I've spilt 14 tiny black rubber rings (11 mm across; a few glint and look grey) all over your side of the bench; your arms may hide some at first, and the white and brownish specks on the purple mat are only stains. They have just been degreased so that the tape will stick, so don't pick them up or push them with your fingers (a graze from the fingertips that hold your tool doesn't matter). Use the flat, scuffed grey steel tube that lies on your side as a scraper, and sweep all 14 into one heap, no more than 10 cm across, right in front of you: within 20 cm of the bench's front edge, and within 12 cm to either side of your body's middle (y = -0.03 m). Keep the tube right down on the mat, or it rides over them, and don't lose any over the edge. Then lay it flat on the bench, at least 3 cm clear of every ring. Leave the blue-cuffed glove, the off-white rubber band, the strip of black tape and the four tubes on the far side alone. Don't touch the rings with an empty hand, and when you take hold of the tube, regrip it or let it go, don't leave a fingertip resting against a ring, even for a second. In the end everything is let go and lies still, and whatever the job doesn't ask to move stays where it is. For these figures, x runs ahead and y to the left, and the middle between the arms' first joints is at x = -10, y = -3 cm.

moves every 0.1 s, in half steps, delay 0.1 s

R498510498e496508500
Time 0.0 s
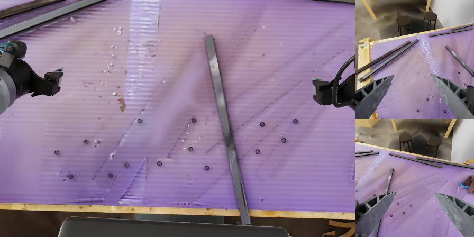C579 R575721316487582556598501521082e611619226 L431723321520583553594499467083e386623232

R489538491496504500500e486530503
R470576481490508501500e470558507
R445610469486510501500e451582511
R418626459484508501500e433596514
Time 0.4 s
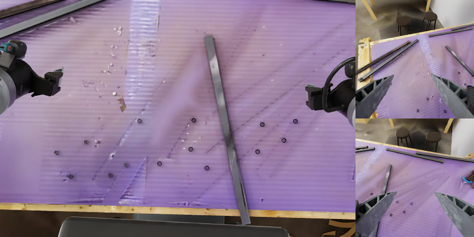C579 R572734312491585552599501516082e605628227 L431723321520583553594499467083e386623232

R393634448482506500500e417600516
R370630444482504500500e403598517
R354616443482498500500e393588520
R353594447484496499500e395572520
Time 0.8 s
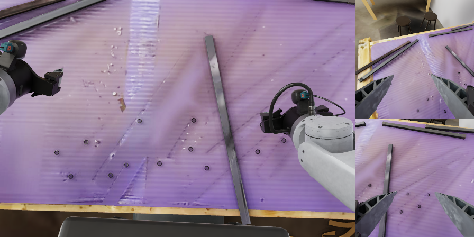C579 R551760301494591541599500513082e589644230 L431723321520583553594499467083e386623232

R363568456488494499500e405556517
R388544466492494499500e423538513
R428524480494496501500e451522509
R467508493e478510504
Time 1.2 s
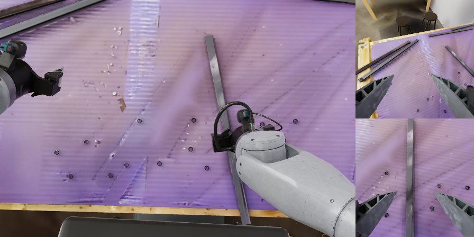C579 R530770293494594534599500516082e575653233 L431723321520583553594499467083e386623232

R492502501
hold
hold
R498498504
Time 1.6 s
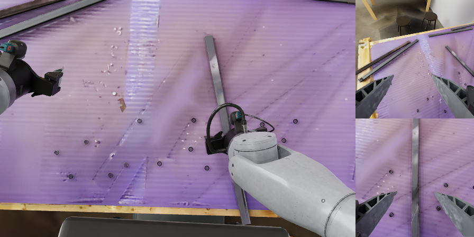C579 R530770293494594534599500517082e573654233 L431723321520583553594499467083e386623232

R498498504
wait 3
R498508502500498500489
R498518500500498500489
R500522498500498500482
R498524498500498500487
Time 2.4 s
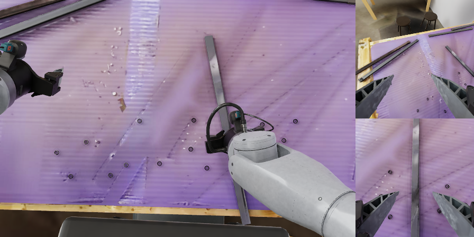C579 R529773293493594534598501518067e571655234 L431723321520583553594499467083e386623232

R500522500500498498483
R498520500500500498489
R498516500500500500487
R498512498500500500491
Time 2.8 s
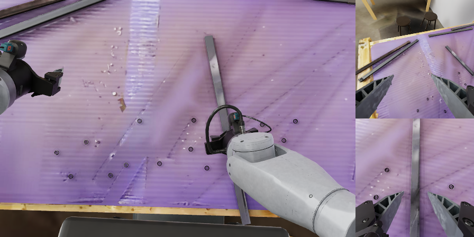C579 R529777293494594533598500518048e568656235 L431723321520583553594499467083e386623232

R500506500500500500460
R498502500500500500460
hold
R500502500500500500511
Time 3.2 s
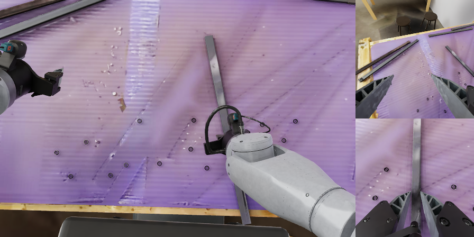C579 R529778293494594533598500518020e567656236 L431723321520583553594499467083e386623232

R500502498500500500481
R500500498500498500479
R500488498502498500481
R502476500502500500481
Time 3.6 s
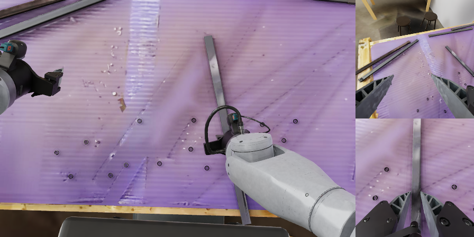C579 R529777294493594534598500519020e568656236 L431723321520583553594499467083e386623232

R506472497500500500481
R506482497
R506482497
R504476496
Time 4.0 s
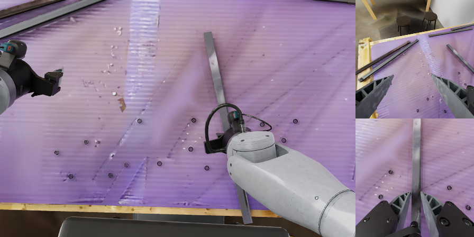C579 R529772294493594534598500519020e572655234 L431723321520583553594499467083e386623232

R504472498
R504482498
R504494496
R504500496
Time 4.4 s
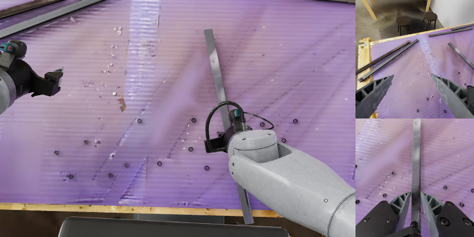C579 R529768294493594534598500519020e575654233 L431723321520583553594499467083e386623232

R504500496
R504500498
R504500498
R504502498
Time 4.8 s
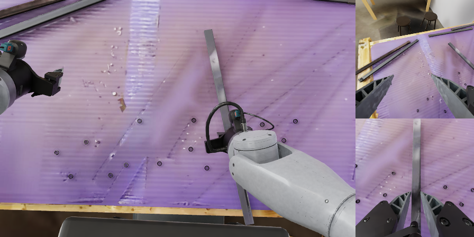C579 R529768294493594534598500519020e575654233 L431723321520583553594499467083e386623232

hold
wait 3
R528508497498504500490e508496499
R598524497496510500490e530486497
R689534499498518498490e554474495
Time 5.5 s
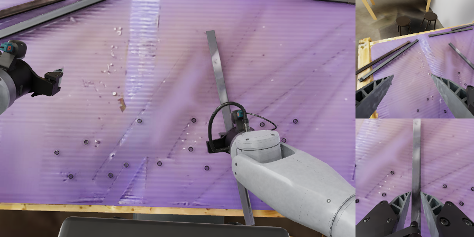C579 R534770293492594533599503516020e578652232 L431723321520583553594499467083e386623232

R747526500499522494490e568464492
R741508498501520492490e564462492
R669496499501514494490e542472496
R576496497500506496490e518486498
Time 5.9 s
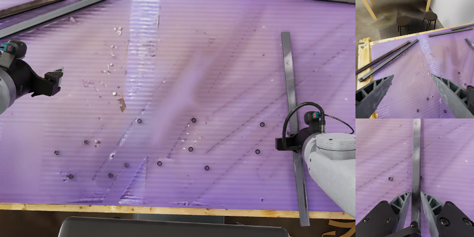C579 R576773293499594534600500503020e587647231 L431723321520583553594499467083e386623232

R518498500
R500500500
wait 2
R502512504
R505522506
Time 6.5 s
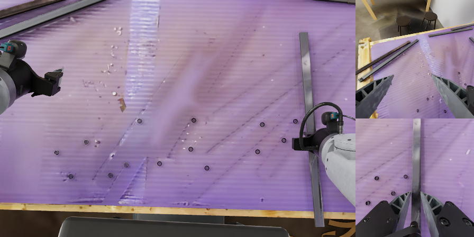C579 R579774293499594534600500503020e588646232 L431723321520583553594499467083e386623232

R499522506
R494516505
R496510502
R498506502
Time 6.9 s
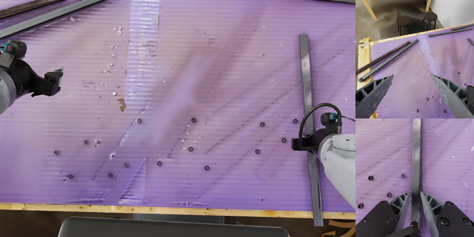C579 R579777293499594534600500502020e585648234 L431723321520583553594499467083e386623232

R498502504502498500514
R496500504
R498500502500500500496
R498500500500500500489
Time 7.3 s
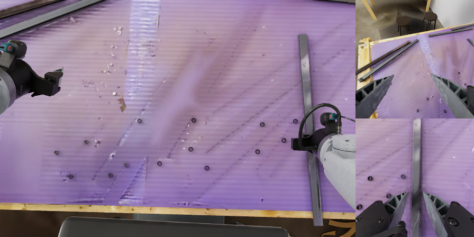C579 R579777294499594534600500503026e584648234 L431723321520583553594499467083e386623232

R498500500500500500493
hold
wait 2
R486500499500496500500
R476502500
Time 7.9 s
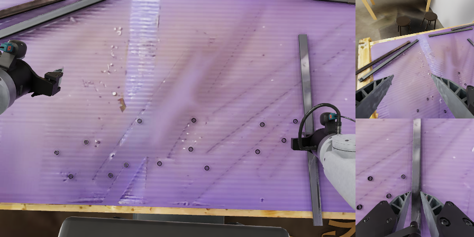C579 R578777294499594535600500503020e584649234 L431723321520583553594499467083e386623232

R468502499500494500500
R462504497498492502500
R453504496498492502500
R500500500500500500500
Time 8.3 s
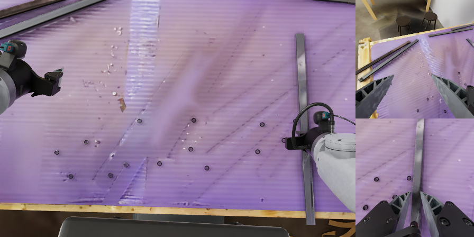C579 R575777294499594535600499506020e584649234 L431723321520583553594499467083e386623232

R500500500500500500500
R510504497
R508502499
R508500501
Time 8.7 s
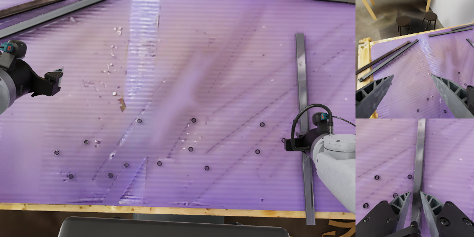C579 R575777294498594535600499506019e584649234 L431723321520583553594499467083e386623232

R508500501
R506500501
R506500501
R504500502
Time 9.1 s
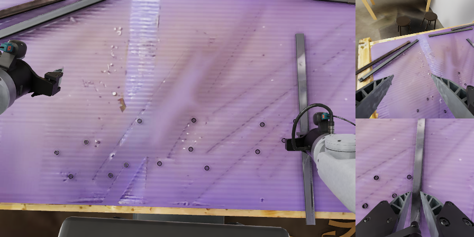C579 R576777294499594535600499506019e584649234 L431723321520583553594499467083e386623232

hold
hold
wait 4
R500500498500500500510
R500500498500500500510
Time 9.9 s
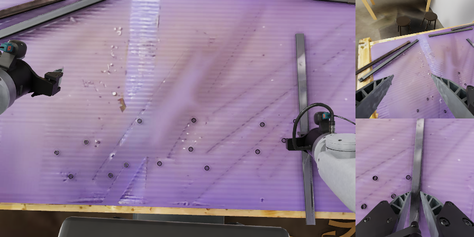C579 R576777294499594535600499506023e584649234 L431723321520583553594499467083e386623232

R500500498500500500506
hold
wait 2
R502504500500502500500
R502506500498504502500
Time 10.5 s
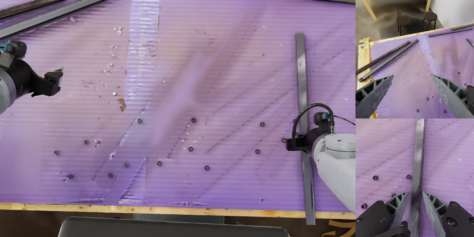C579 R576777294499594535600498506028e584649234 L431723321520583553594499467083e386623232

R498506502
R499502506
R498500504502502500471
R498500504502500500471
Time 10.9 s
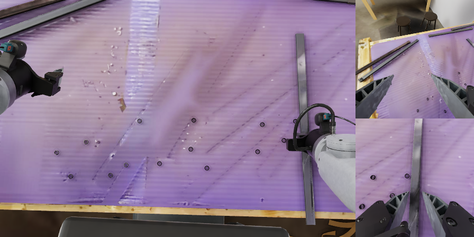C579 R577778294499594534600499504020e583649234 L431723321520583553594499467083e386623232

R496500502500500502481
R496500502500500502480
R496500502500500500480
R496500502
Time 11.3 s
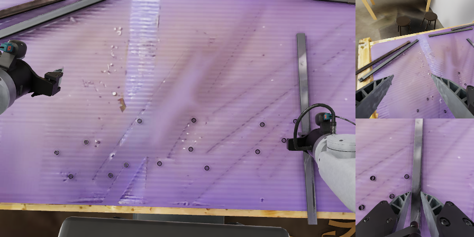C579 R577778294499594534600500504020e583649234 L431723321520583553594499467083e386623232

hold
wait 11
R496500502500500500514
hold
R496500502500500502496
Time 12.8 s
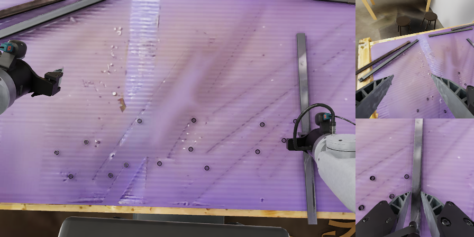C579 R576778294499594534600499504031e583649234 L431723321520583553594499467083e386623232

R498500502500500500489
R500500502500500500493
hold
hold
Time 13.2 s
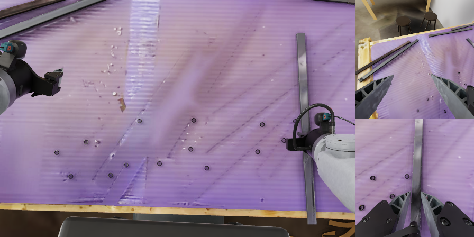C579 R576778294499594534600500504020e583649234 L431723321520583553594499467083e386623232

hold
R486498501500498500500
R474498502500494500500
R466500501500492502500
R470502499500494500500
R466500499500494500500
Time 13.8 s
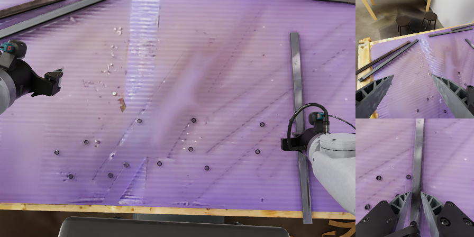C579 R572778294498594534600499507020e582650235 L431723321520583553594499467083e386623232

R464500499500492502500
R466502497500492502500
R470502497500494500500
R466500499500494500500
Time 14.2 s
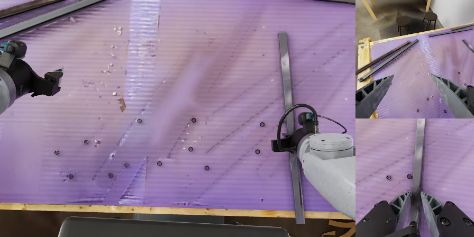C579 R566778294497594534599499511020e581650235 L431723321520583553594499467083e386623232

R464500499500494500500
R464500497500492502500
R464500497500492502500
R466500499500494500500
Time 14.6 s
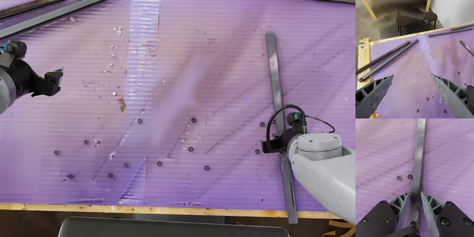C579 R560778294495594534599499516020e580651235 L431723321520583553594499467083e386623232

R464500499500494500500
R464500501500492502500
R468500501500492502500
R466500499
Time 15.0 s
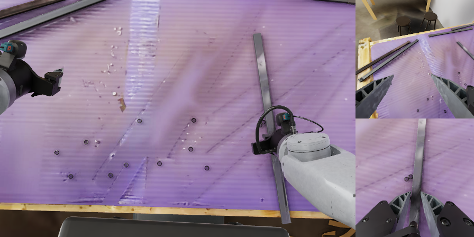C579 R554778294493594534598500520020e578652235 L431723321520583553594499467083e386623232

R466500499
R462500499
R466500497
R464500497
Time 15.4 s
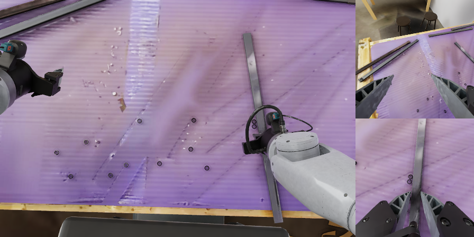C579 R549778295493594534598500521020e576652235 L431723321520583553594499467083e386623232

R463500495498498500500
R463500495
R464500497
R466500497
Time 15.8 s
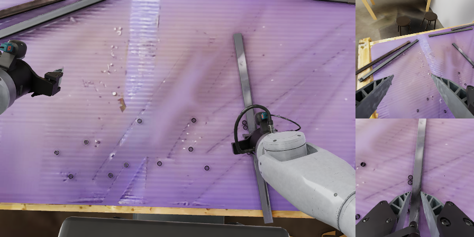C579 R543778294493594533598499521020e574654236 L431723321520583553594499467083e386623232

R466500497
R464500497500498502500
R466502497
R468502499
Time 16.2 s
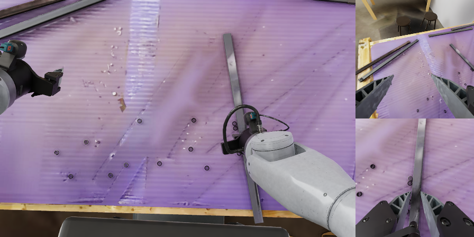C579 R537778294493594533598500521020e571655236 L431723321520583553594499467083e386623232

R466500499
R464500499500498500500
R466500499
R468500501
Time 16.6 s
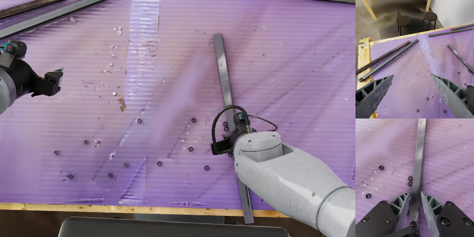C579 R531778294493594533598500522020e568656236 L431723321520583553594499467083e386623232

R466500499
R466500499
R466500499500496500500
R466500499
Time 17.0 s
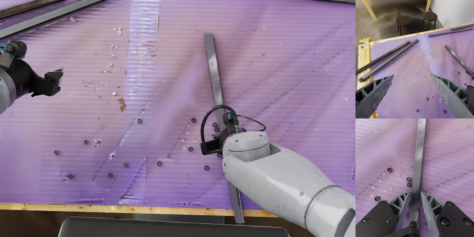C579 R525778294492594533597500523020e564657237 L431723321520583553594499467083e386623232

R468498501
R466498501
R468500501
R468500503
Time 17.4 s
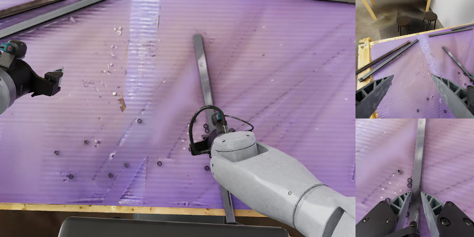C579 R519778294492594533597500523020e561657238 L431723321520583553594499467083e386623232

R468498503
R466498501
R468498501
R470498503500498500500
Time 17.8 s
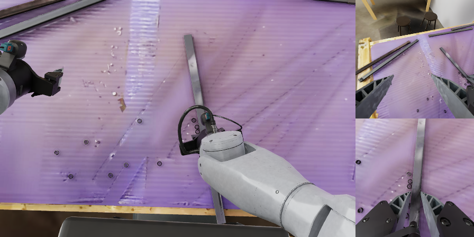C579 R514778294492594533597500523020e557658238 L431723321520583553594499467083e386623232

R468498503
R466500501
R466500501500498502500
R466498501
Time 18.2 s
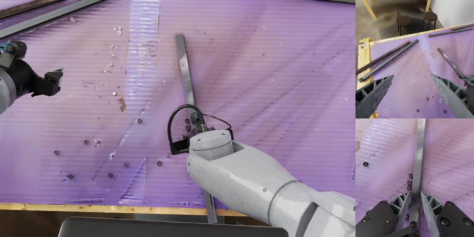C579 R508778294492594533597500524020e552658239 L431723321520583553594499467083e386623232

R466498501
R466498501
R468498503502498500500
R478500502
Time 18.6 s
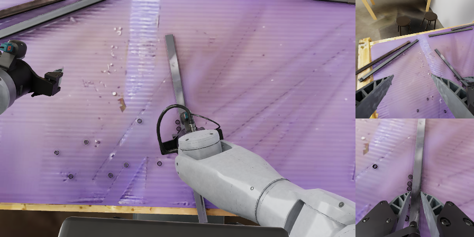C579 R502778294492594533597500525020e548658240 L431723321520583553594499467083e386623232

R480500502
R480498500
R476498500
R478498502500498500500
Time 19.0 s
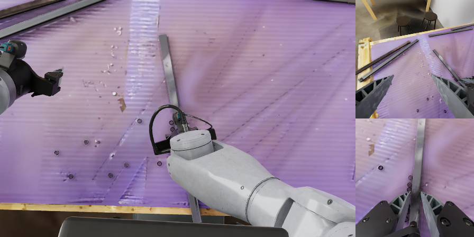C579 R499778294492594533597500525020e545658241 L431723321520583553594499467083e386623232

R480498502
R480498502
R486500501
R486498503
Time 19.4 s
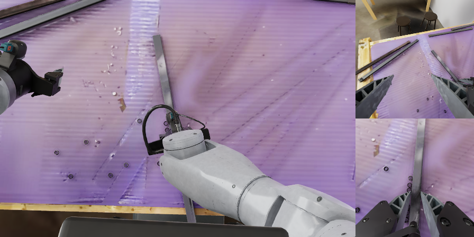C579 R496778294491594533597500525020e542658242 L431723321520583553594499467083e386623232

R486498503
R486498501
R488498501
R488498503500498500500
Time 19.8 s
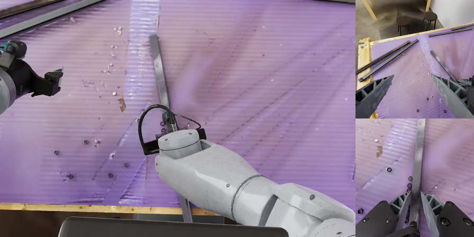C579 R494778294491594533597500525020e540657242 L431723321520583553594499467083e386623232

R490498503
R488498503
R488500501
R488500503
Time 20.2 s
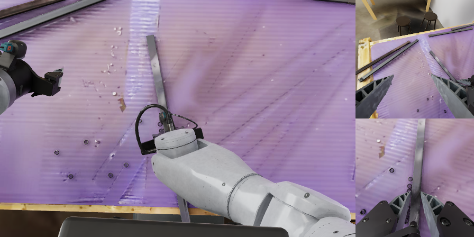C579 R492778294491594532597500526020e538657243 L431723321520583553594499467083e386623232

R488498501
R488498501
R488498501
R490500501
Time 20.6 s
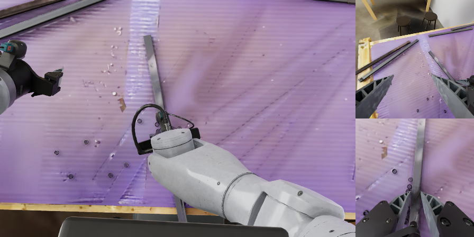C579 R491778294491594532597500526020e536657243 L431723321520583553594499467083e386623232

R492498501
R494498503
hold
hold
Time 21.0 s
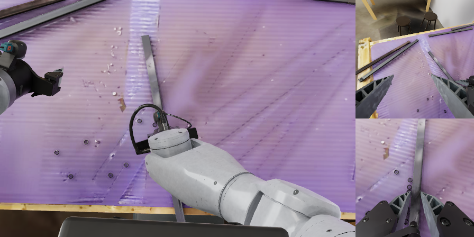C579 R490778295491594532597500526020e535657243 L431723321520583553594499467083e386623232

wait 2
R504500502
R508500501
R516500501
R520502498
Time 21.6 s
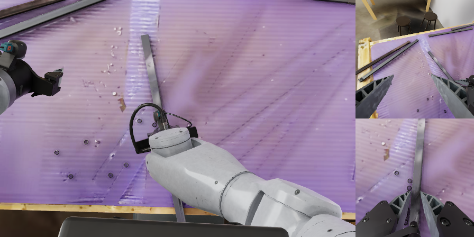C579 R490777295490594533596501526020e536657243 L431723321520583553594499467083e386623232

R524504496
R520504496
R518504496
R516504497
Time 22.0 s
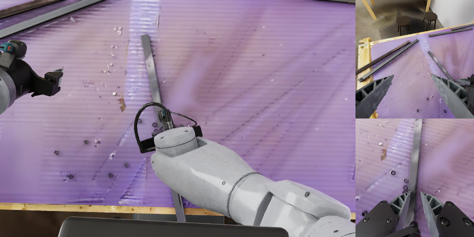C579 R492777296490594533596500527020e539657243 L431723321520583553594499467083e386623232

R514504495500500500512
R512504495500500500512
R507504493500500500507
R503504494
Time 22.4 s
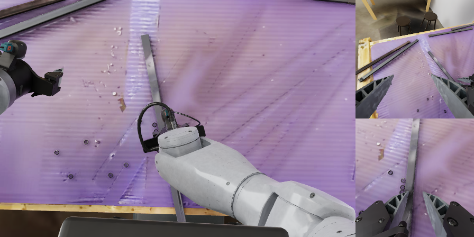C579 R494777296490594534596500527030e540657243 L431723321520583553594499467083e386623232

R503504494
R503504494
R503496494498500498511
R503488494498500498511
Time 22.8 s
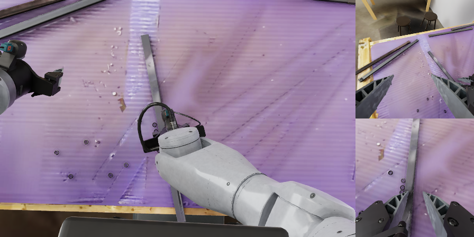C579 R494777296491594534596500527035e541658242 L431723321520583553594499467083e386623232

R503484494498500500526
R508486495498500500521
R508486495500502500533
R508486495500502500523
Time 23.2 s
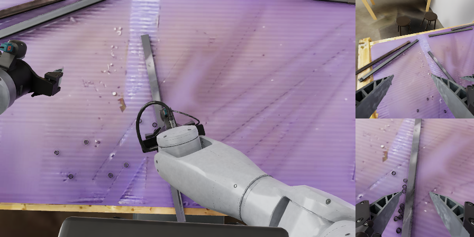C579 R493773296490594534596500527070e545658241 L431723321520583553594499467083e386623232

R505494493498502500512
R508500495
R506502495
R506504495
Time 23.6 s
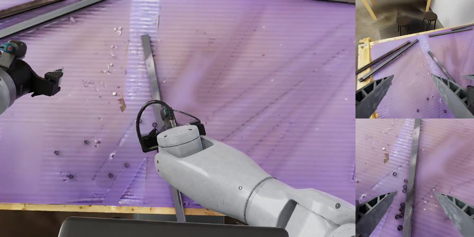C579 R493772296490594533596501527081e547658240 L431723321520583553594499467083e386623232

R506504495
R506502497
R504502498
R504502498
R504502498
R504502498
R504502498
R504502498
R504502498
R504502498
hold
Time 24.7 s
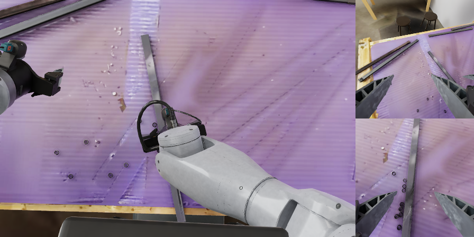C579 R494772295490594533596501526081e547658240 L431723321520583553594499467083e386623232

hold
R506500499e506500499
R528502503500502500500e522500496
R559500511502506502500e545500492
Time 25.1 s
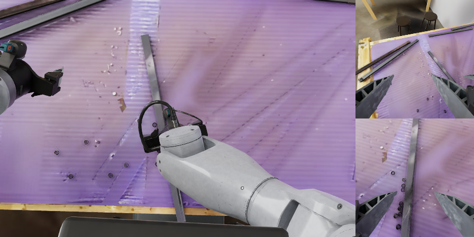C579 R496772295490594533597501526081e550658240 L431723321520583553594499467083e386623232

R594498518502510504500e569496488
R621490525504512504500e589490484
R643478531506512501500e605480482
R658464534508512501500e615470479
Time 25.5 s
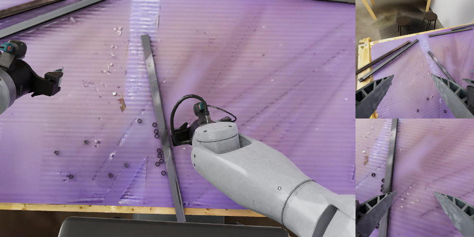C579 R516770300490593536598504519081e565656237 L431723321520583553594499467083e386623232

R668446539512510501500e620456475
R670428541514508501500e622444473
R662412539514506501500e618430473
R648398539514502499500e610420474
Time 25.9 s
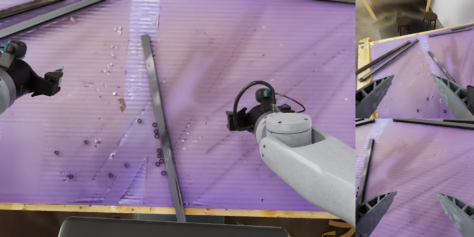C579 R547757308490589544599505513081e587646232 L431723321520583553594499467083e386623232

R630388534516498499500e598412475
R609384528516494497500e586408478
R588388522512492497500e573410481
R566398518510490497500e557416485
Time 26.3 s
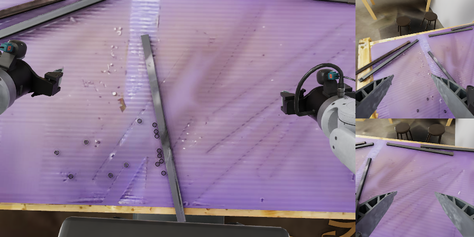C579 R568734314488584552599504516081e604630228 L431723321520583553594499467083e386623232

R547414512510492497500e543428488
R529436505506494497500e529446491
R516462501504494498500e516466497
R506484499e506486499
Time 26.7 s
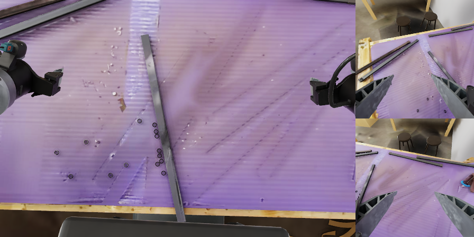C579 R575721316487582556598501521081e611619226 L431723321520583553594499467083e386623232

hold
hold
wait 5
L500506500500498500500e504506500
L502522502500492500500e512522499
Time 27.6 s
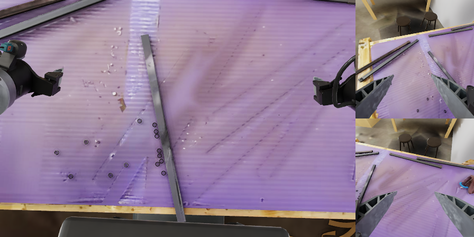C579 R575720316487582556598501521081e612618226 L431723321520583553594499467083e387625232

L506548503498482498500e528546497
L516572499494474497500e544566498
L531590491492468497500e562580500
L551604481488466497500e578586501
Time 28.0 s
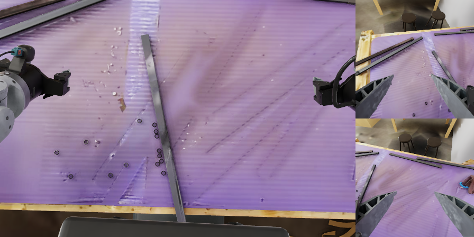C579 R575721316487582556598501521081e612618226 L433736321511584553599498484083e395635232

L575612467484466495500e595588503
L598612455480468496500e609584506
L621606443476472496500e619576507
L640592433476476496500e625564511
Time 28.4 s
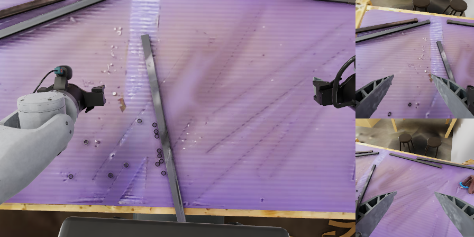C579 R575721316487582556598501521081e612618226 L450758312500591543600496507083e415650233

L650576426474480498500e625548511
L650556426474486498500e622534511
L642536433478490498500e609522510
L621522441482494500500e591512510
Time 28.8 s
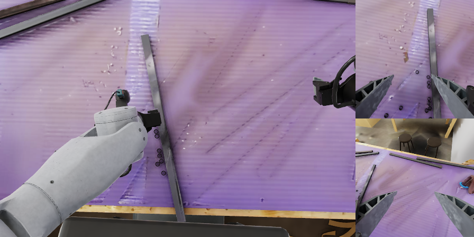C579 R575721316487582556598501521081e612618226 L478770298496596526598498519083e437659235

L592510453486498501500e569504508
L556504473492498501500e541502504
L523502490e516500503
L504502498
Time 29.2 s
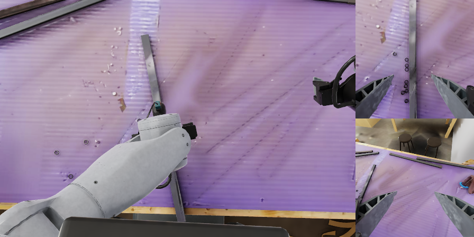C579 R575721316487582556598501521081e612618226 L490771292496598520598500521083e448660236

hold
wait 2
L500510498500500500489
L500518500500502500489
L500520500500502500482
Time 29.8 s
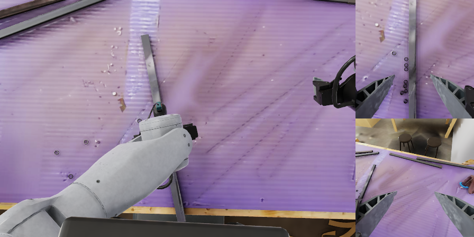C579 R575721316487582556598501521081e612618226 L490773291496598520598500521073e449660237

L500520504500502500487
L500520502500500500483
L498520502500500500489
L500514500500500500487
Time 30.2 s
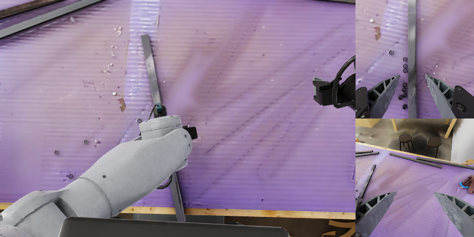C579 R575721316487582556598501521081e612618226 L490777292496598519598500521051e452659239

L500510500500500500492
L502506502500502500460
L500502502500502500460
hold
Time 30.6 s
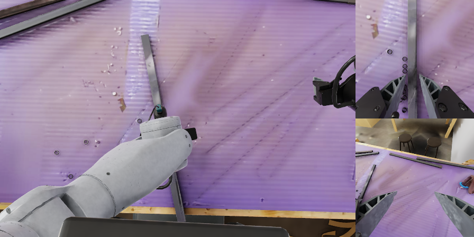C579 R575721316487582556598501521081e612618226 L490778292496598519598500520020e453659241

L500496500500500500511
L500496500500500500481
L502496502502500500479
L500488500502500500481
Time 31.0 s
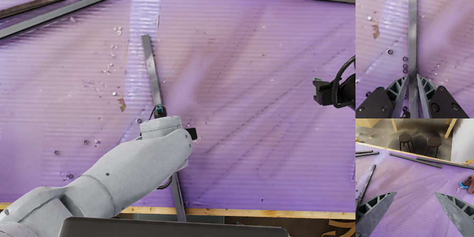C579 R575721316487582556598501521081e612618226 L490778291496598519598500520020e452659240

L500476500500500500481
L502468502500500498481
L503468506
L500472504
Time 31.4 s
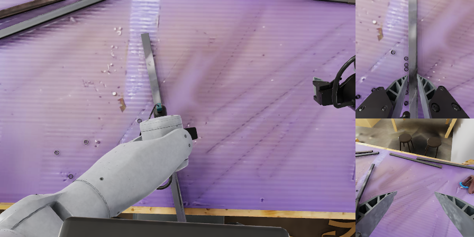C579 R575721316487582556598501521081e612618226 L490773291495598519598501520020e449660237

L500472502
L500470502
L502468502
L502468504
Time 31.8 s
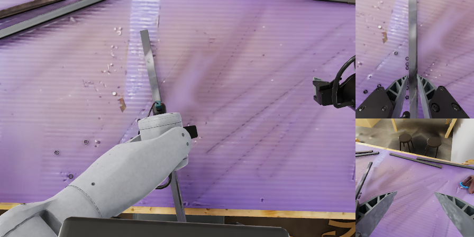C579 R575721316487582556598501521081e612618226 L490767291495598519598501520020e446660234

L502472504
L500484504
L500494502
hold
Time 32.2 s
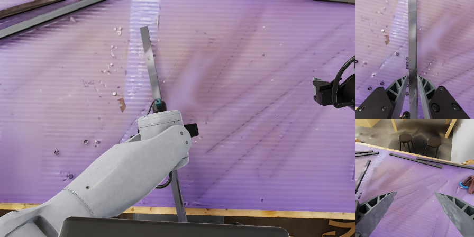C579 R575721316487582556598501521081e612618226 L490764291496598519598500520020e444660232

L498496502
hold
hold
hold
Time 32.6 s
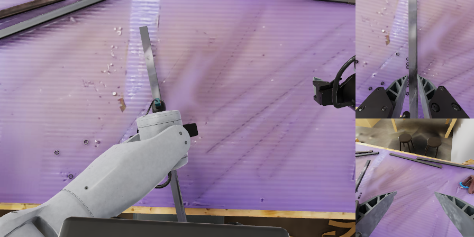C579 R575721316487582556598501521081e612618226 L490764291496598519598500520020e443660232

hold
L490504503500502500490e494500501
L461516508502506500490e476498502
L419532513506510501490e450494505
L373542516506514503490e428488509
L341544515505518506490e413482510
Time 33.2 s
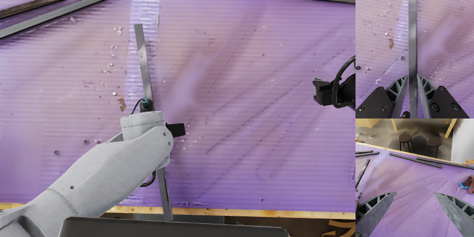C579 R575721316487582556598501521081e612618226 L478768294500597523599497514020e435658233

L318536513501518506490e405472513
L308524506499518506490e403464511
L303510502499518506490e406458509
L315498497496516504490e414456508
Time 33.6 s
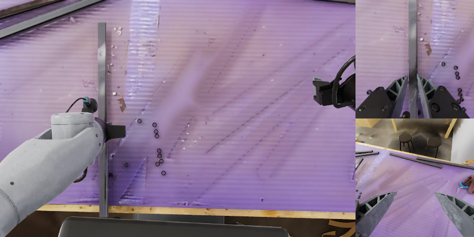C579 R575721316487582556598501521081e612618226 L443773295502597523600498500020e418652235

L339490495494512505490e428456509
L373486494496510504490e446464507
L419490495498506504490e468476503
L461496495e488490501
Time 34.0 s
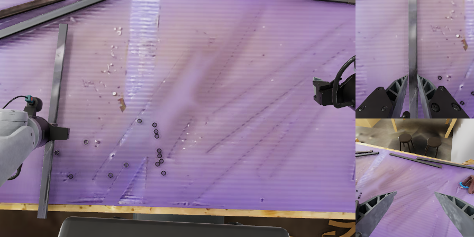C579 R575721316487582556598501521081e612618226 L419771294502598520600500493020e406646236

L492500497
hold
hold
hold
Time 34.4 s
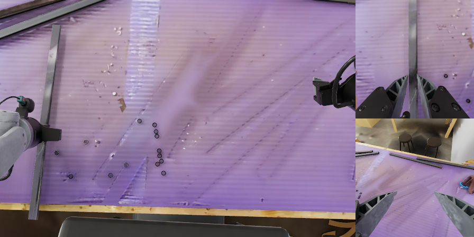C579 R575721316487582556598501521081e612618226 L418771294501598520600500493020e406645236

hold
L498512500
L498524500
L498532498
L498524498
L498516498
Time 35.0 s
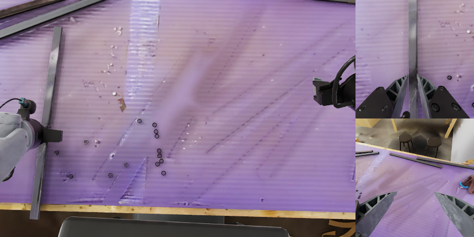C579 R575721316487582556598501521081e612618226 L417775294501598521600500493020e408647238

L500514500
L500512500
L500508500
L498504500498500500514
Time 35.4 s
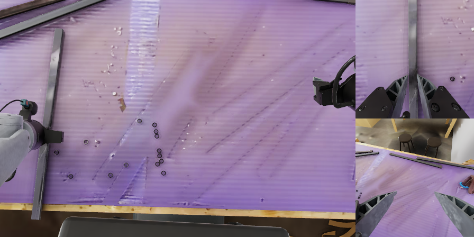C579 R575721316487582556598501521081e612618226 L417777294501598520600500493020e410648239

hold
L500502500500500500496
L500504496500500500489
L500504496498500500494
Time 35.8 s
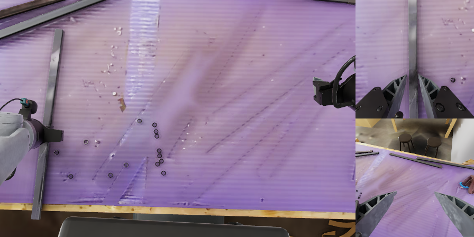C579 R575721316487582556598501521081e612618226 L417777295502598521600500493020e411648240

L499504494
L500502496
L500502496
L512504495500502500500
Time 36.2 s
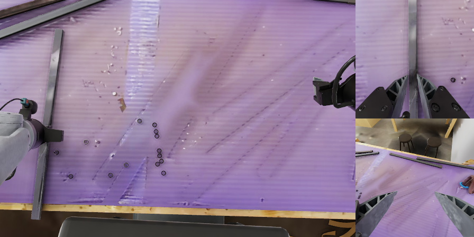C579 R575721316487582556598501521081e612618226 L417777294501598520600500493020e411648240

L524504496500506500500
L536504495500506500500
L538504495498506498500
L539504492498506498500
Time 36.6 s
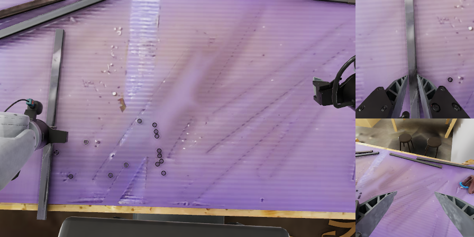C579 R575721316487582556598501521081e612618226 L421778294501598520600501490020e412649239

L536502497500506498500
L540502496500506498500
L536502495500506500500
L540502494498506498500
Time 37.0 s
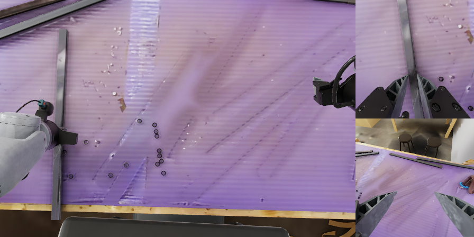C579 R575721316487582556598501521081e612618226 L427778294502598521599501487021e413650239

L540502494498506498500
L538502497
L538500499500504498500
L538500497
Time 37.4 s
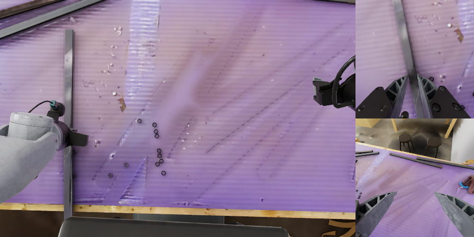C579 R575721316487582556598501521081e612618226 L433778294503598520599501484021e414650239

L538502495500504498500
L538502495
L538502495
L540502494
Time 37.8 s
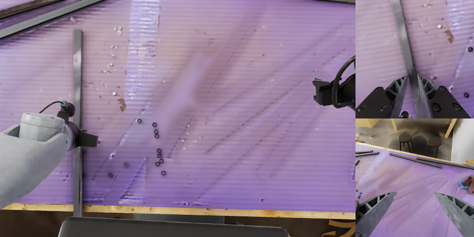C579 R575721316487582556598501521081e612618226 L438778294503598520598501483021e416651239

L540502494
L540502494498500498500
L537500493
L540500494498496498500
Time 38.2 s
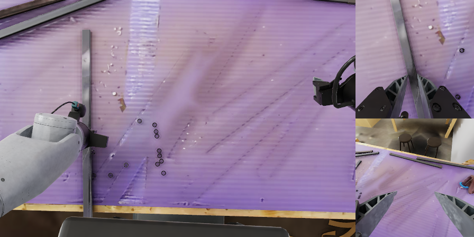C579 R575721316487582556598501521081e612618226 L444778293503598520598501483021e419653239

L538500497
L542502496500496498500
L538502497
L538500497500496498500
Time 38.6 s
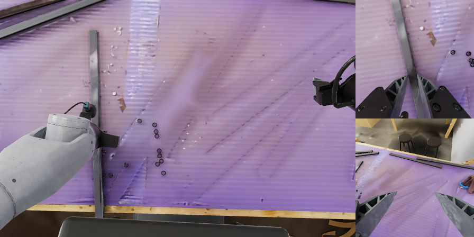C579 R575721316487582556598501521081e612618226 L450778293502598520599501485021e422654238

L536500497
L538500497500496498500
L536500499
L536500499500496498500
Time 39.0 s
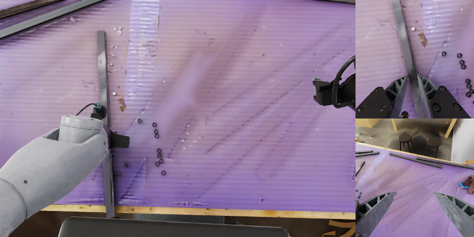C579 R575721316487582556598501521081e612618226 L456778292502598520599501487021e425655238

L536500499500494498500
L536500497500494498500
L532502497
L530502497498494498500
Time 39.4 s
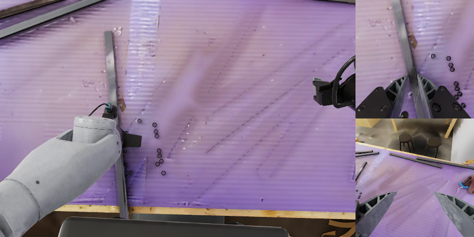C579 R575721316487582556598501521081e612618226 L462778292502598521600500490021e429657237

L530502497498494500500
L532502499498494500500
L532502497500494498500
L520502498
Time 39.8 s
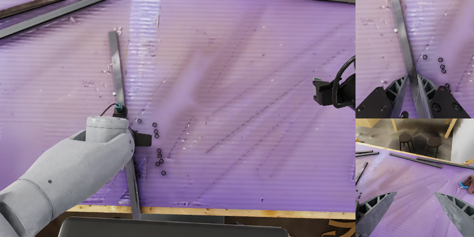C579 R575721316487582556598501521081e612618226 L468778293501598521600500494021e432658238

L516502495
L516504497498496500500
L522504496
L524502496498496500500
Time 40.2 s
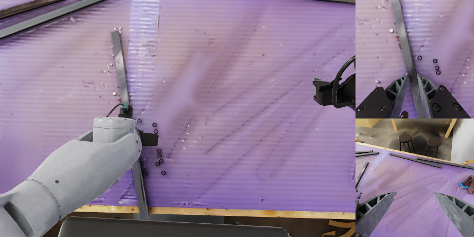C579 R575721316487582556598501521081e612618226 L471778292501598520600500496021e435658238

L520502498
L520502498500496498500
L514502499
L510502497498496500500
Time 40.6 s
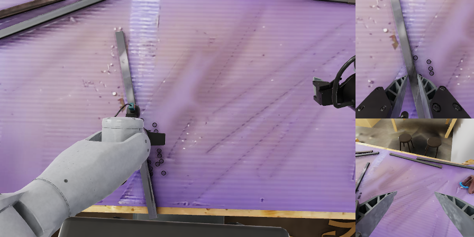C579 R575721316487582556598501521081e612618226 L474778292501598521600500498021e437659238

L508502495
L512502497
L512502497500498500500
L512502497
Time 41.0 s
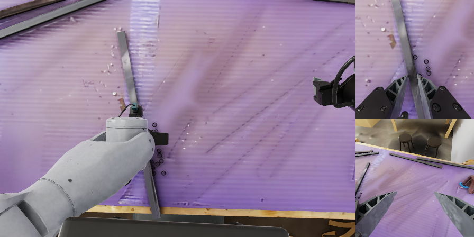C579 R575721316487582556598501521081e612618226 L476778292500598520600500499021e439659238

L510502497500496500500
L508502495
L510502495
L510504495
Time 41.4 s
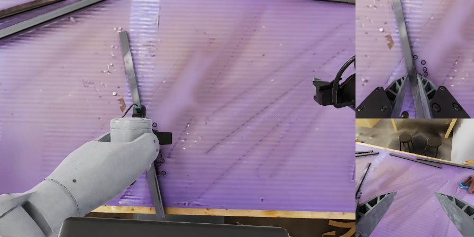C579 R575721316487582556598501521081e612618226 L478778292500598521600500501021e441659238

L510504497498496500500
L512502497
L514500499
L508502499
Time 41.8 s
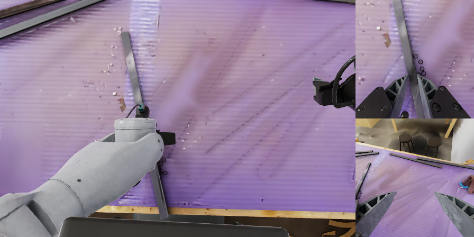C579 R575721316487582556598501521081e612618226 L480778292499598520600500502021e442659238

hold
hold
hold
hold
hold
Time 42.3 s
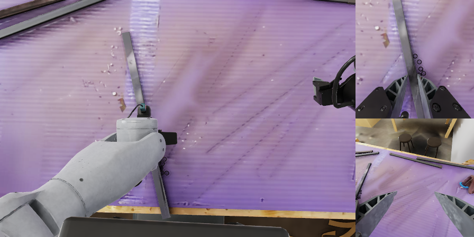C579 R575721316487582556598501521081e612618226 L480778292499598520600500502021e443659238

hold
L500500498500488500500
L496500498500476500500
L496500496500472500500
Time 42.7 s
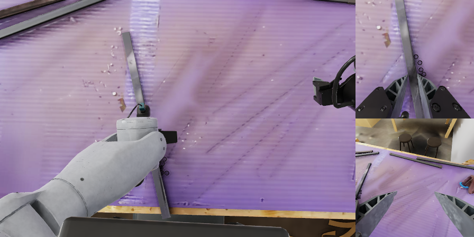C579 R575721316487582556598501521081e612618226 L480778292498598521599500511021e444659238

L493502495498472500500
L495502494498482500479
L496502496498494500479
L496502496500500500481
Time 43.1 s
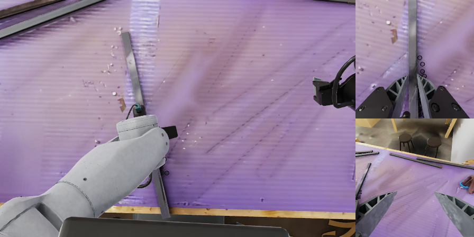C579 R575721316487582556598501521081e612618226 L479778292496598520597500523020e446660237

L496502496500500500481
L496502496500500500481
L496496496
L496490496
L488484503500514500490
L485480511500528500490
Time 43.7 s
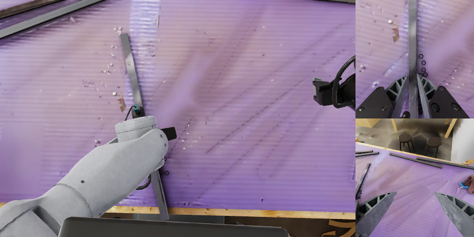C579 R575721316487582556598501521081e612618226 L479777292497598519598499520020e443659236

L477486516502534502490
L480492518502536502490
L478496520502536502490
L478496520502536500490
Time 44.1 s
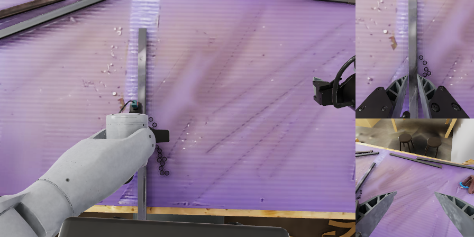C579 R575721316487582556598501521081e612618226 L475775294501598519600500495020e436658238

L478496518502536500490
L478496518502534502490
L480496518502534502490
L477496516500536502490
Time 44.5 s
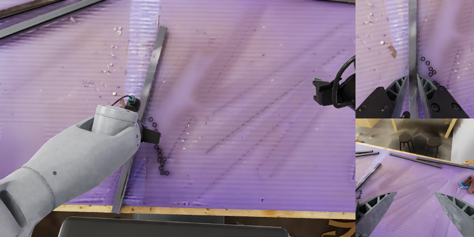C579 R575721316487582556598501521081e612618226 L472775296507598519596499471020e431656243

L471498515500536504490
L469500517502534504490
L471500515500534502490
L471500515500534502490
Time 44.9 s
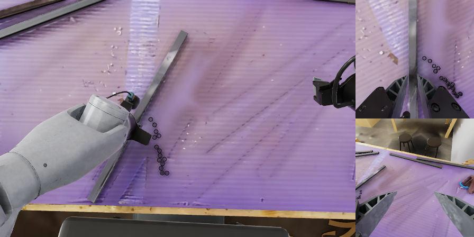C579 R575721316487582556598501521081e612618226 L468775298512598516585499448020e426654249

L471500517502534502490
L473500516502534502490
L471500515500534504490
L471498517502534502490
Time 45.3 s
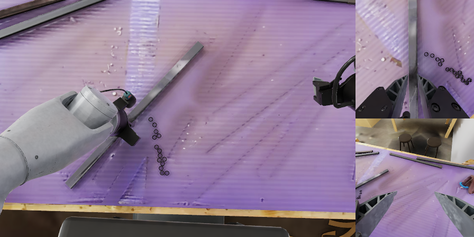C579 R575721316487582556598501521081e612618226 L464775301515598513570499429020e424651254

L479498512502520502490
L479500510500518504490
L485500507500524502490
L483500512502522502490
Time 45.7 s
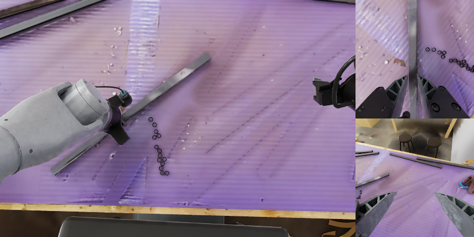C579 R575721316487582556598501521081e612618226 L461775302517598511557499418020e423649258

L483500510500520502490
L481500510500518502490
L485500511502518502490
L489500507500516500490
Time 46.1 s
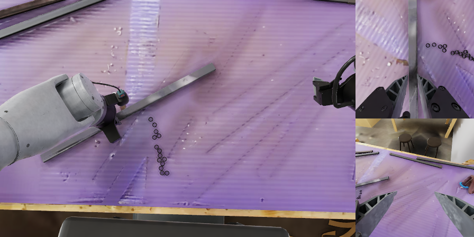C579 R575721316487582556598501521081e612618226 L459775304518598509546500411020e423647261

L490500505500514500490
L491500509502514502490
L491500507500514502490
L491498507500514500490
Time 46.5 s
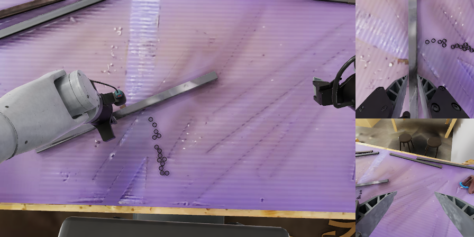C579 R575721316487582556598501521081e612618226 L457775305519598507537499407020e424647263

L491498507502514500490
L492500505500508502490
L490502503500508502490
L492500505500512500490
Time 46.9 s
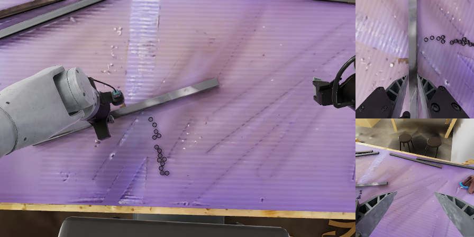C579 R575721316487582556598501521081e612618226 L456775306519598506530500405020e425646264

L490500505500514500490
L489500509502514502490
L491500507502514502490
L494500503500510500490
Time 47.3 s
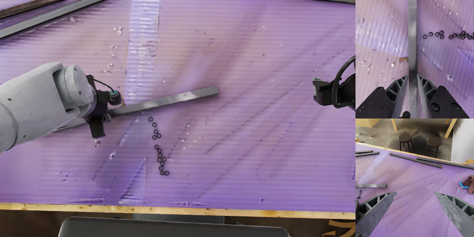C579 R575721316487582556598501521081e612618226 L454775307520598504521500402020e426646266

hold
hold
hold
hold
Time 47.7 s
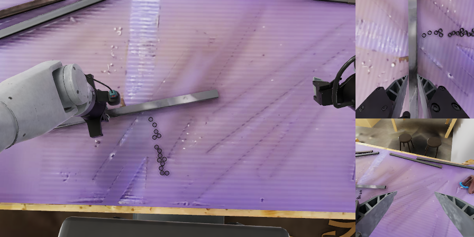C579 R575721316487582556598501521081e612618226 L454775307520598504519500402020e426646266

L502506498500496500490
L501512494500492500490
L503512492500494500490
L502510496
L502508500
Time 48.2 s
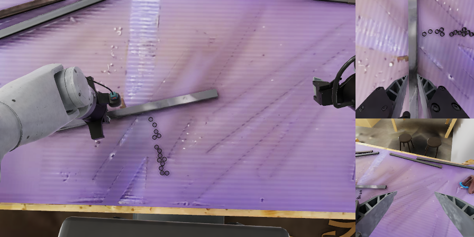C579 R575721316487582556598501521081e612618226 L454777306520598504522500402020e428647265

L500508498
L500504496500500500514
hold
L500502498500500500496
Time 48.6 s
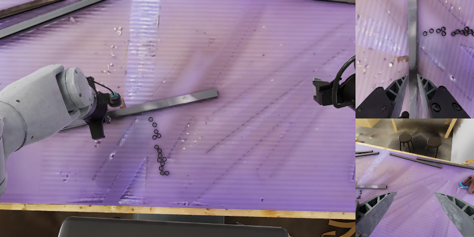C579 R575721316487582556598501521081e612618226 L454778306520598505522500402031e430647265

L500502498500500500489
L500502498500498500494
hold
hold
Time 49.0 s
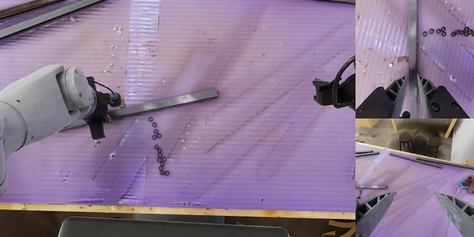C579 R575721316487582556598501521081e612618226 L454778306520598505522500402020e429647265

hold
L501502486500502500500
L504502474500504500500
L507502465498508500500
L509502465498508500500
L509502467498508500500
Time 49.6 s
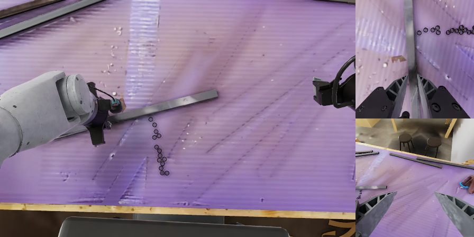C579 R575721316487582556598501521081e612618226 L455778302519598504519501402020e426647264

L509502465500508500500
L509500463500506500500
L509500463498506498500
L509500465498508498500
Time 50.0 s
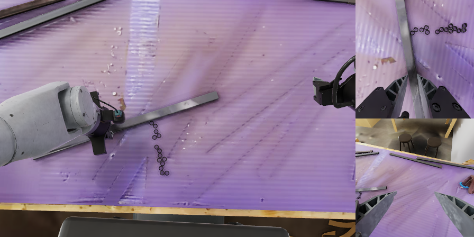C579 R575721316487582556598501521081e612618226 L456778296520598504516500401021e423647262

L507500465500508500500
L509500463500508500500
L509502463498508500500
L506502475
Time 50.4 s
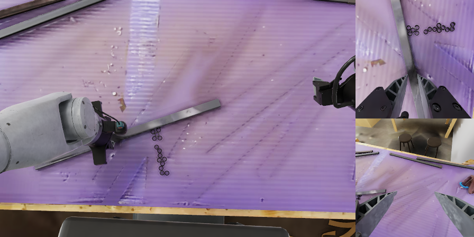C579 R575721316487582556598501521081e612618226 L458778291520598503511501401021e420646260

L506500477
L506500475500504500500
L506500473500506500500
L506500475498506498500
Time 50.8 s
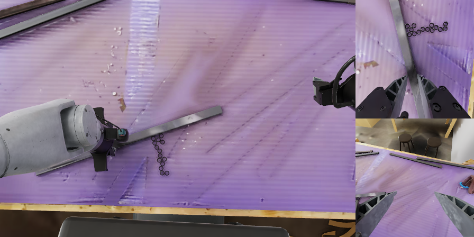C579 R575721316487582556598501521081e612618226 L458778287519598503509501400021e419646259

L506500477
L506500477498504500500
L504500480
L504500482500504500500
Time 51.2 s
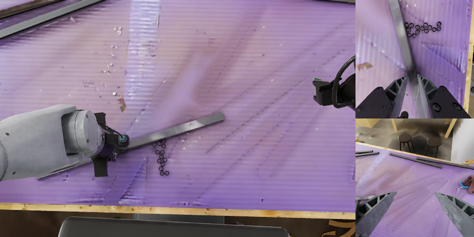C579 R575721316487582556598501521081e612618226 L459778284520598501507500400021e418646258

L505500484
L505500484500504500500
L505500484
L505500484
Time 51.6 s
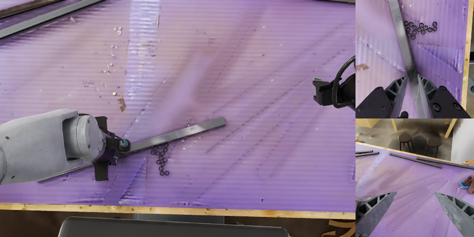C579 R575721316487582556598501521081e612618226 L460778283519598502506501400021e418646258

L505500484498504498500
L505500484
L504500482
L505500484
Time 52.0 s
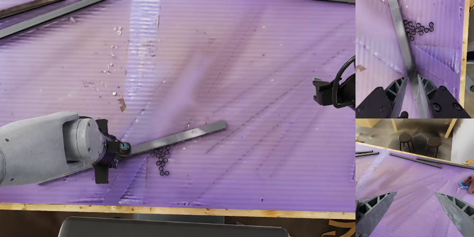C579 R575721316487582556598501521081e612618226 L460778281520598501504500400021e417646257

L503500484500504500500
L503500484
L505500484
L505500486
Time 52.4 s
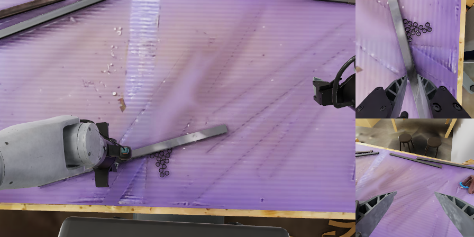C579 R575721316487582556598501521081e612618226 L460778279520598501503501400021e417646257

L503500488
L501500490
L501500492
L501500494
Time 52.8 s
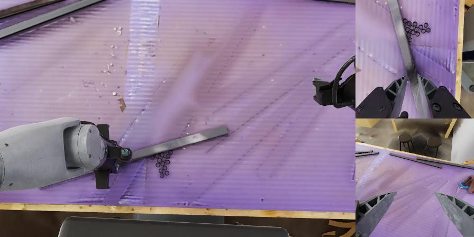C579 R575721316487582556598501521081e612618226 L460778278520598501503501400021e417646256

L502500496
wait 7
L497500510500494500500
L494500523500484500500
L489502533500480500500
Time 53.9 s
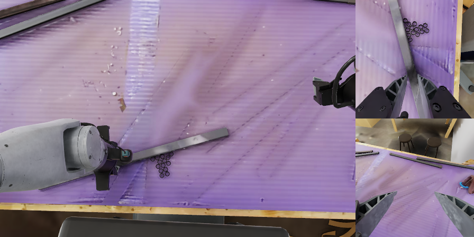C579 R575721316487582556598501521081e612618226 L461778278520598501507499400021e417647256

L488502541502478502500
L488500539502478502500
L487500537502478500500
L488500539502478500500
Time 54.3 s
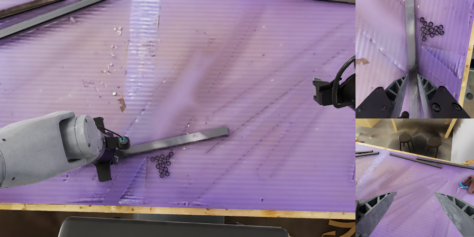C579 R575721316487582556598501521081e612618226 L459778284520598504521499402021e418647256

L488500539502480502500
L489500535502482502500
L490500527502486502500
L488500525500486502500
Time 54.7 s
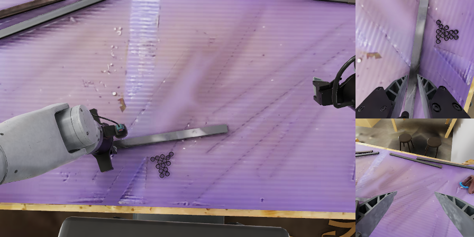C579 R575721316487582556598501521081e612618226 L458778289519598506532500405021e419648256

L490500525500486500500
L489500529502486500500
L491500529502486502500
L492500525502488502500
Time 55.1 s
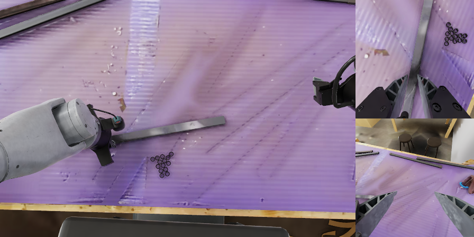C579 R575721316487582556598501521081e612618226 L457778292519598507540499408021e420648256

L494500519502492500500
L491500515
L493500515
L493500515502498502510
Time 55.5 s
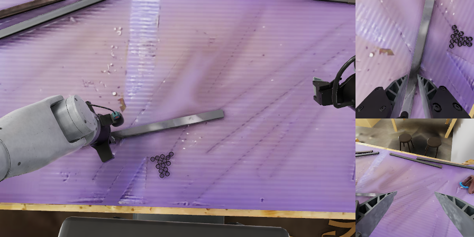C579 R575721316487582556598501521081e612618226 L456779294519598508542499409021e420648257

L493498513502498502510
L495498511502498502507
L497498510
L497498510
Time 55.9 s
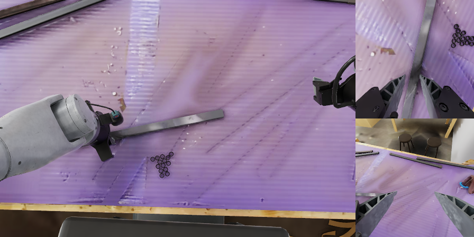C579 R575721316487582556598501521081e612618226 L456779294518598508543500409031e420648257

L499498510
L499490510500498500510
L499482510500498500510
L499478510502498500526
L499478510502500500521
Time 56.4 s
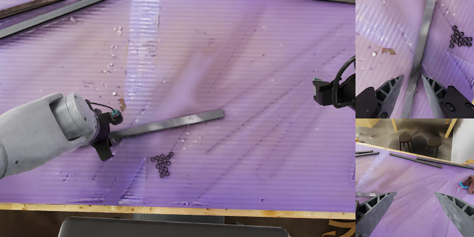C579 R575721316487582556598501521081e612618226 L456776294518598508543500410050e418647257

L499480508502500500532
L499480510502498500522
L497486510502498500512
L497494510
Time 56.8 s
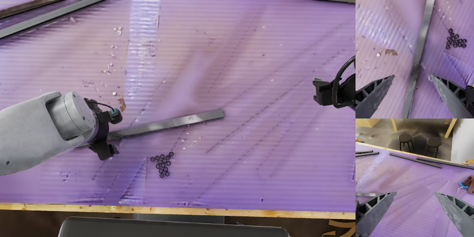C579 R575721316487582556598501521081e612618226 L456773294518598508542500409082e415646256

L497498508
L499498508
L499498508
L499498508
L499498508
L499498508
L499498506
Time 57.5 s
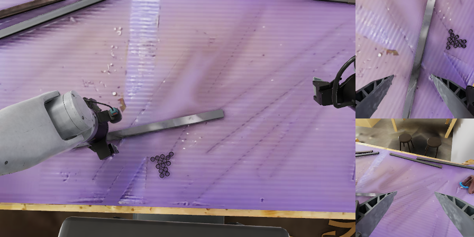C579 R575721316487582556598501521081e612618226 L456773295518598509543500410082e415645256

L498498504
hold
hold
L502496502500494498500e496500496
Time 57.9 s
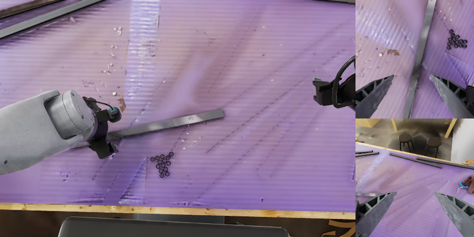C579 R575721316487582556598501521081e612618226 L455773295518598509543500410082e414645256

L502484504501482490500e480496482
L497468506505466484500e460490461
L480448518508452479500e441480445
L461424536512444479500e430470436
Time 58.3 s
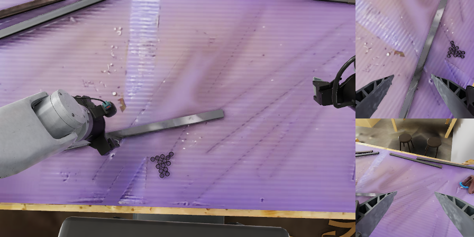C579 R575721316487582556598501521081e612618226 L455766298525595517562497422082e407642250

L437400554516442482500e426456432
L420382568521444484500e426444434
L414370572523450488500e432436442
L418368566521460492500e441434453
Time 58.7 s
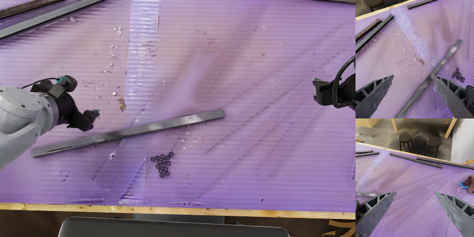C579 R575721316487582556598501521081e612618226 L440743312524588540588497453082e394633238

L437376556518472494500e453438464
L455400540514480497500e466450477
L476438522508490499500e481468486
L492478505e491486495
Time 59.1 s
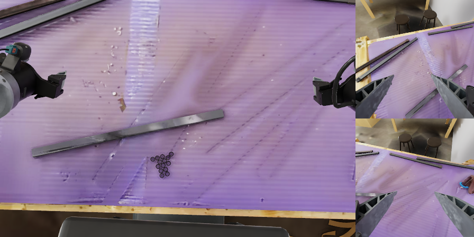C579 R575721316487582556598501521081e612618226 L431723321520583553594499467082e387624233

hold
hold
hold
hold
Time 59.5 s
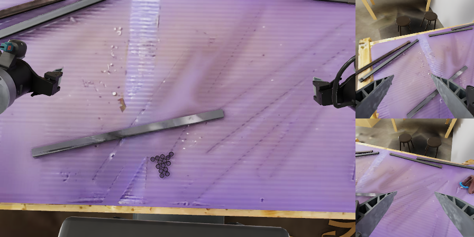C579 R575721316487582556598501521081e612618226 L431723321520583553594499467082e386623232

hold
hold
hold
hold
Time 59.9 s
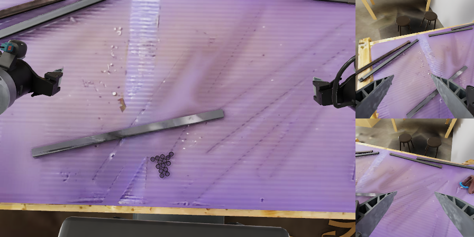C579 R575721316487582556598501521081e612618226 L431723321520583553594499467082e386623232

hold
hold
hold
hold
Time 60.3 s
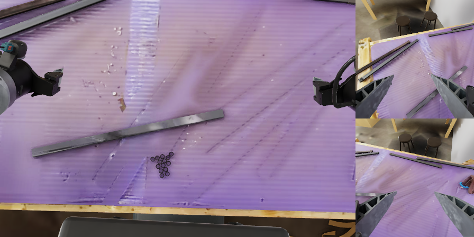C579 R575721316487582556598501521081e612618226 L431723321520583553594499467082e386623232

hold
hold
hold
hold
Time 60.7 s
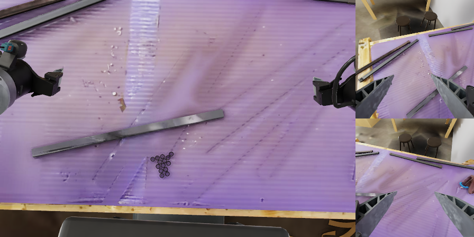C579 R575721316487582556598501521081e612618226 L431723321520583553594499467082e386623232

done
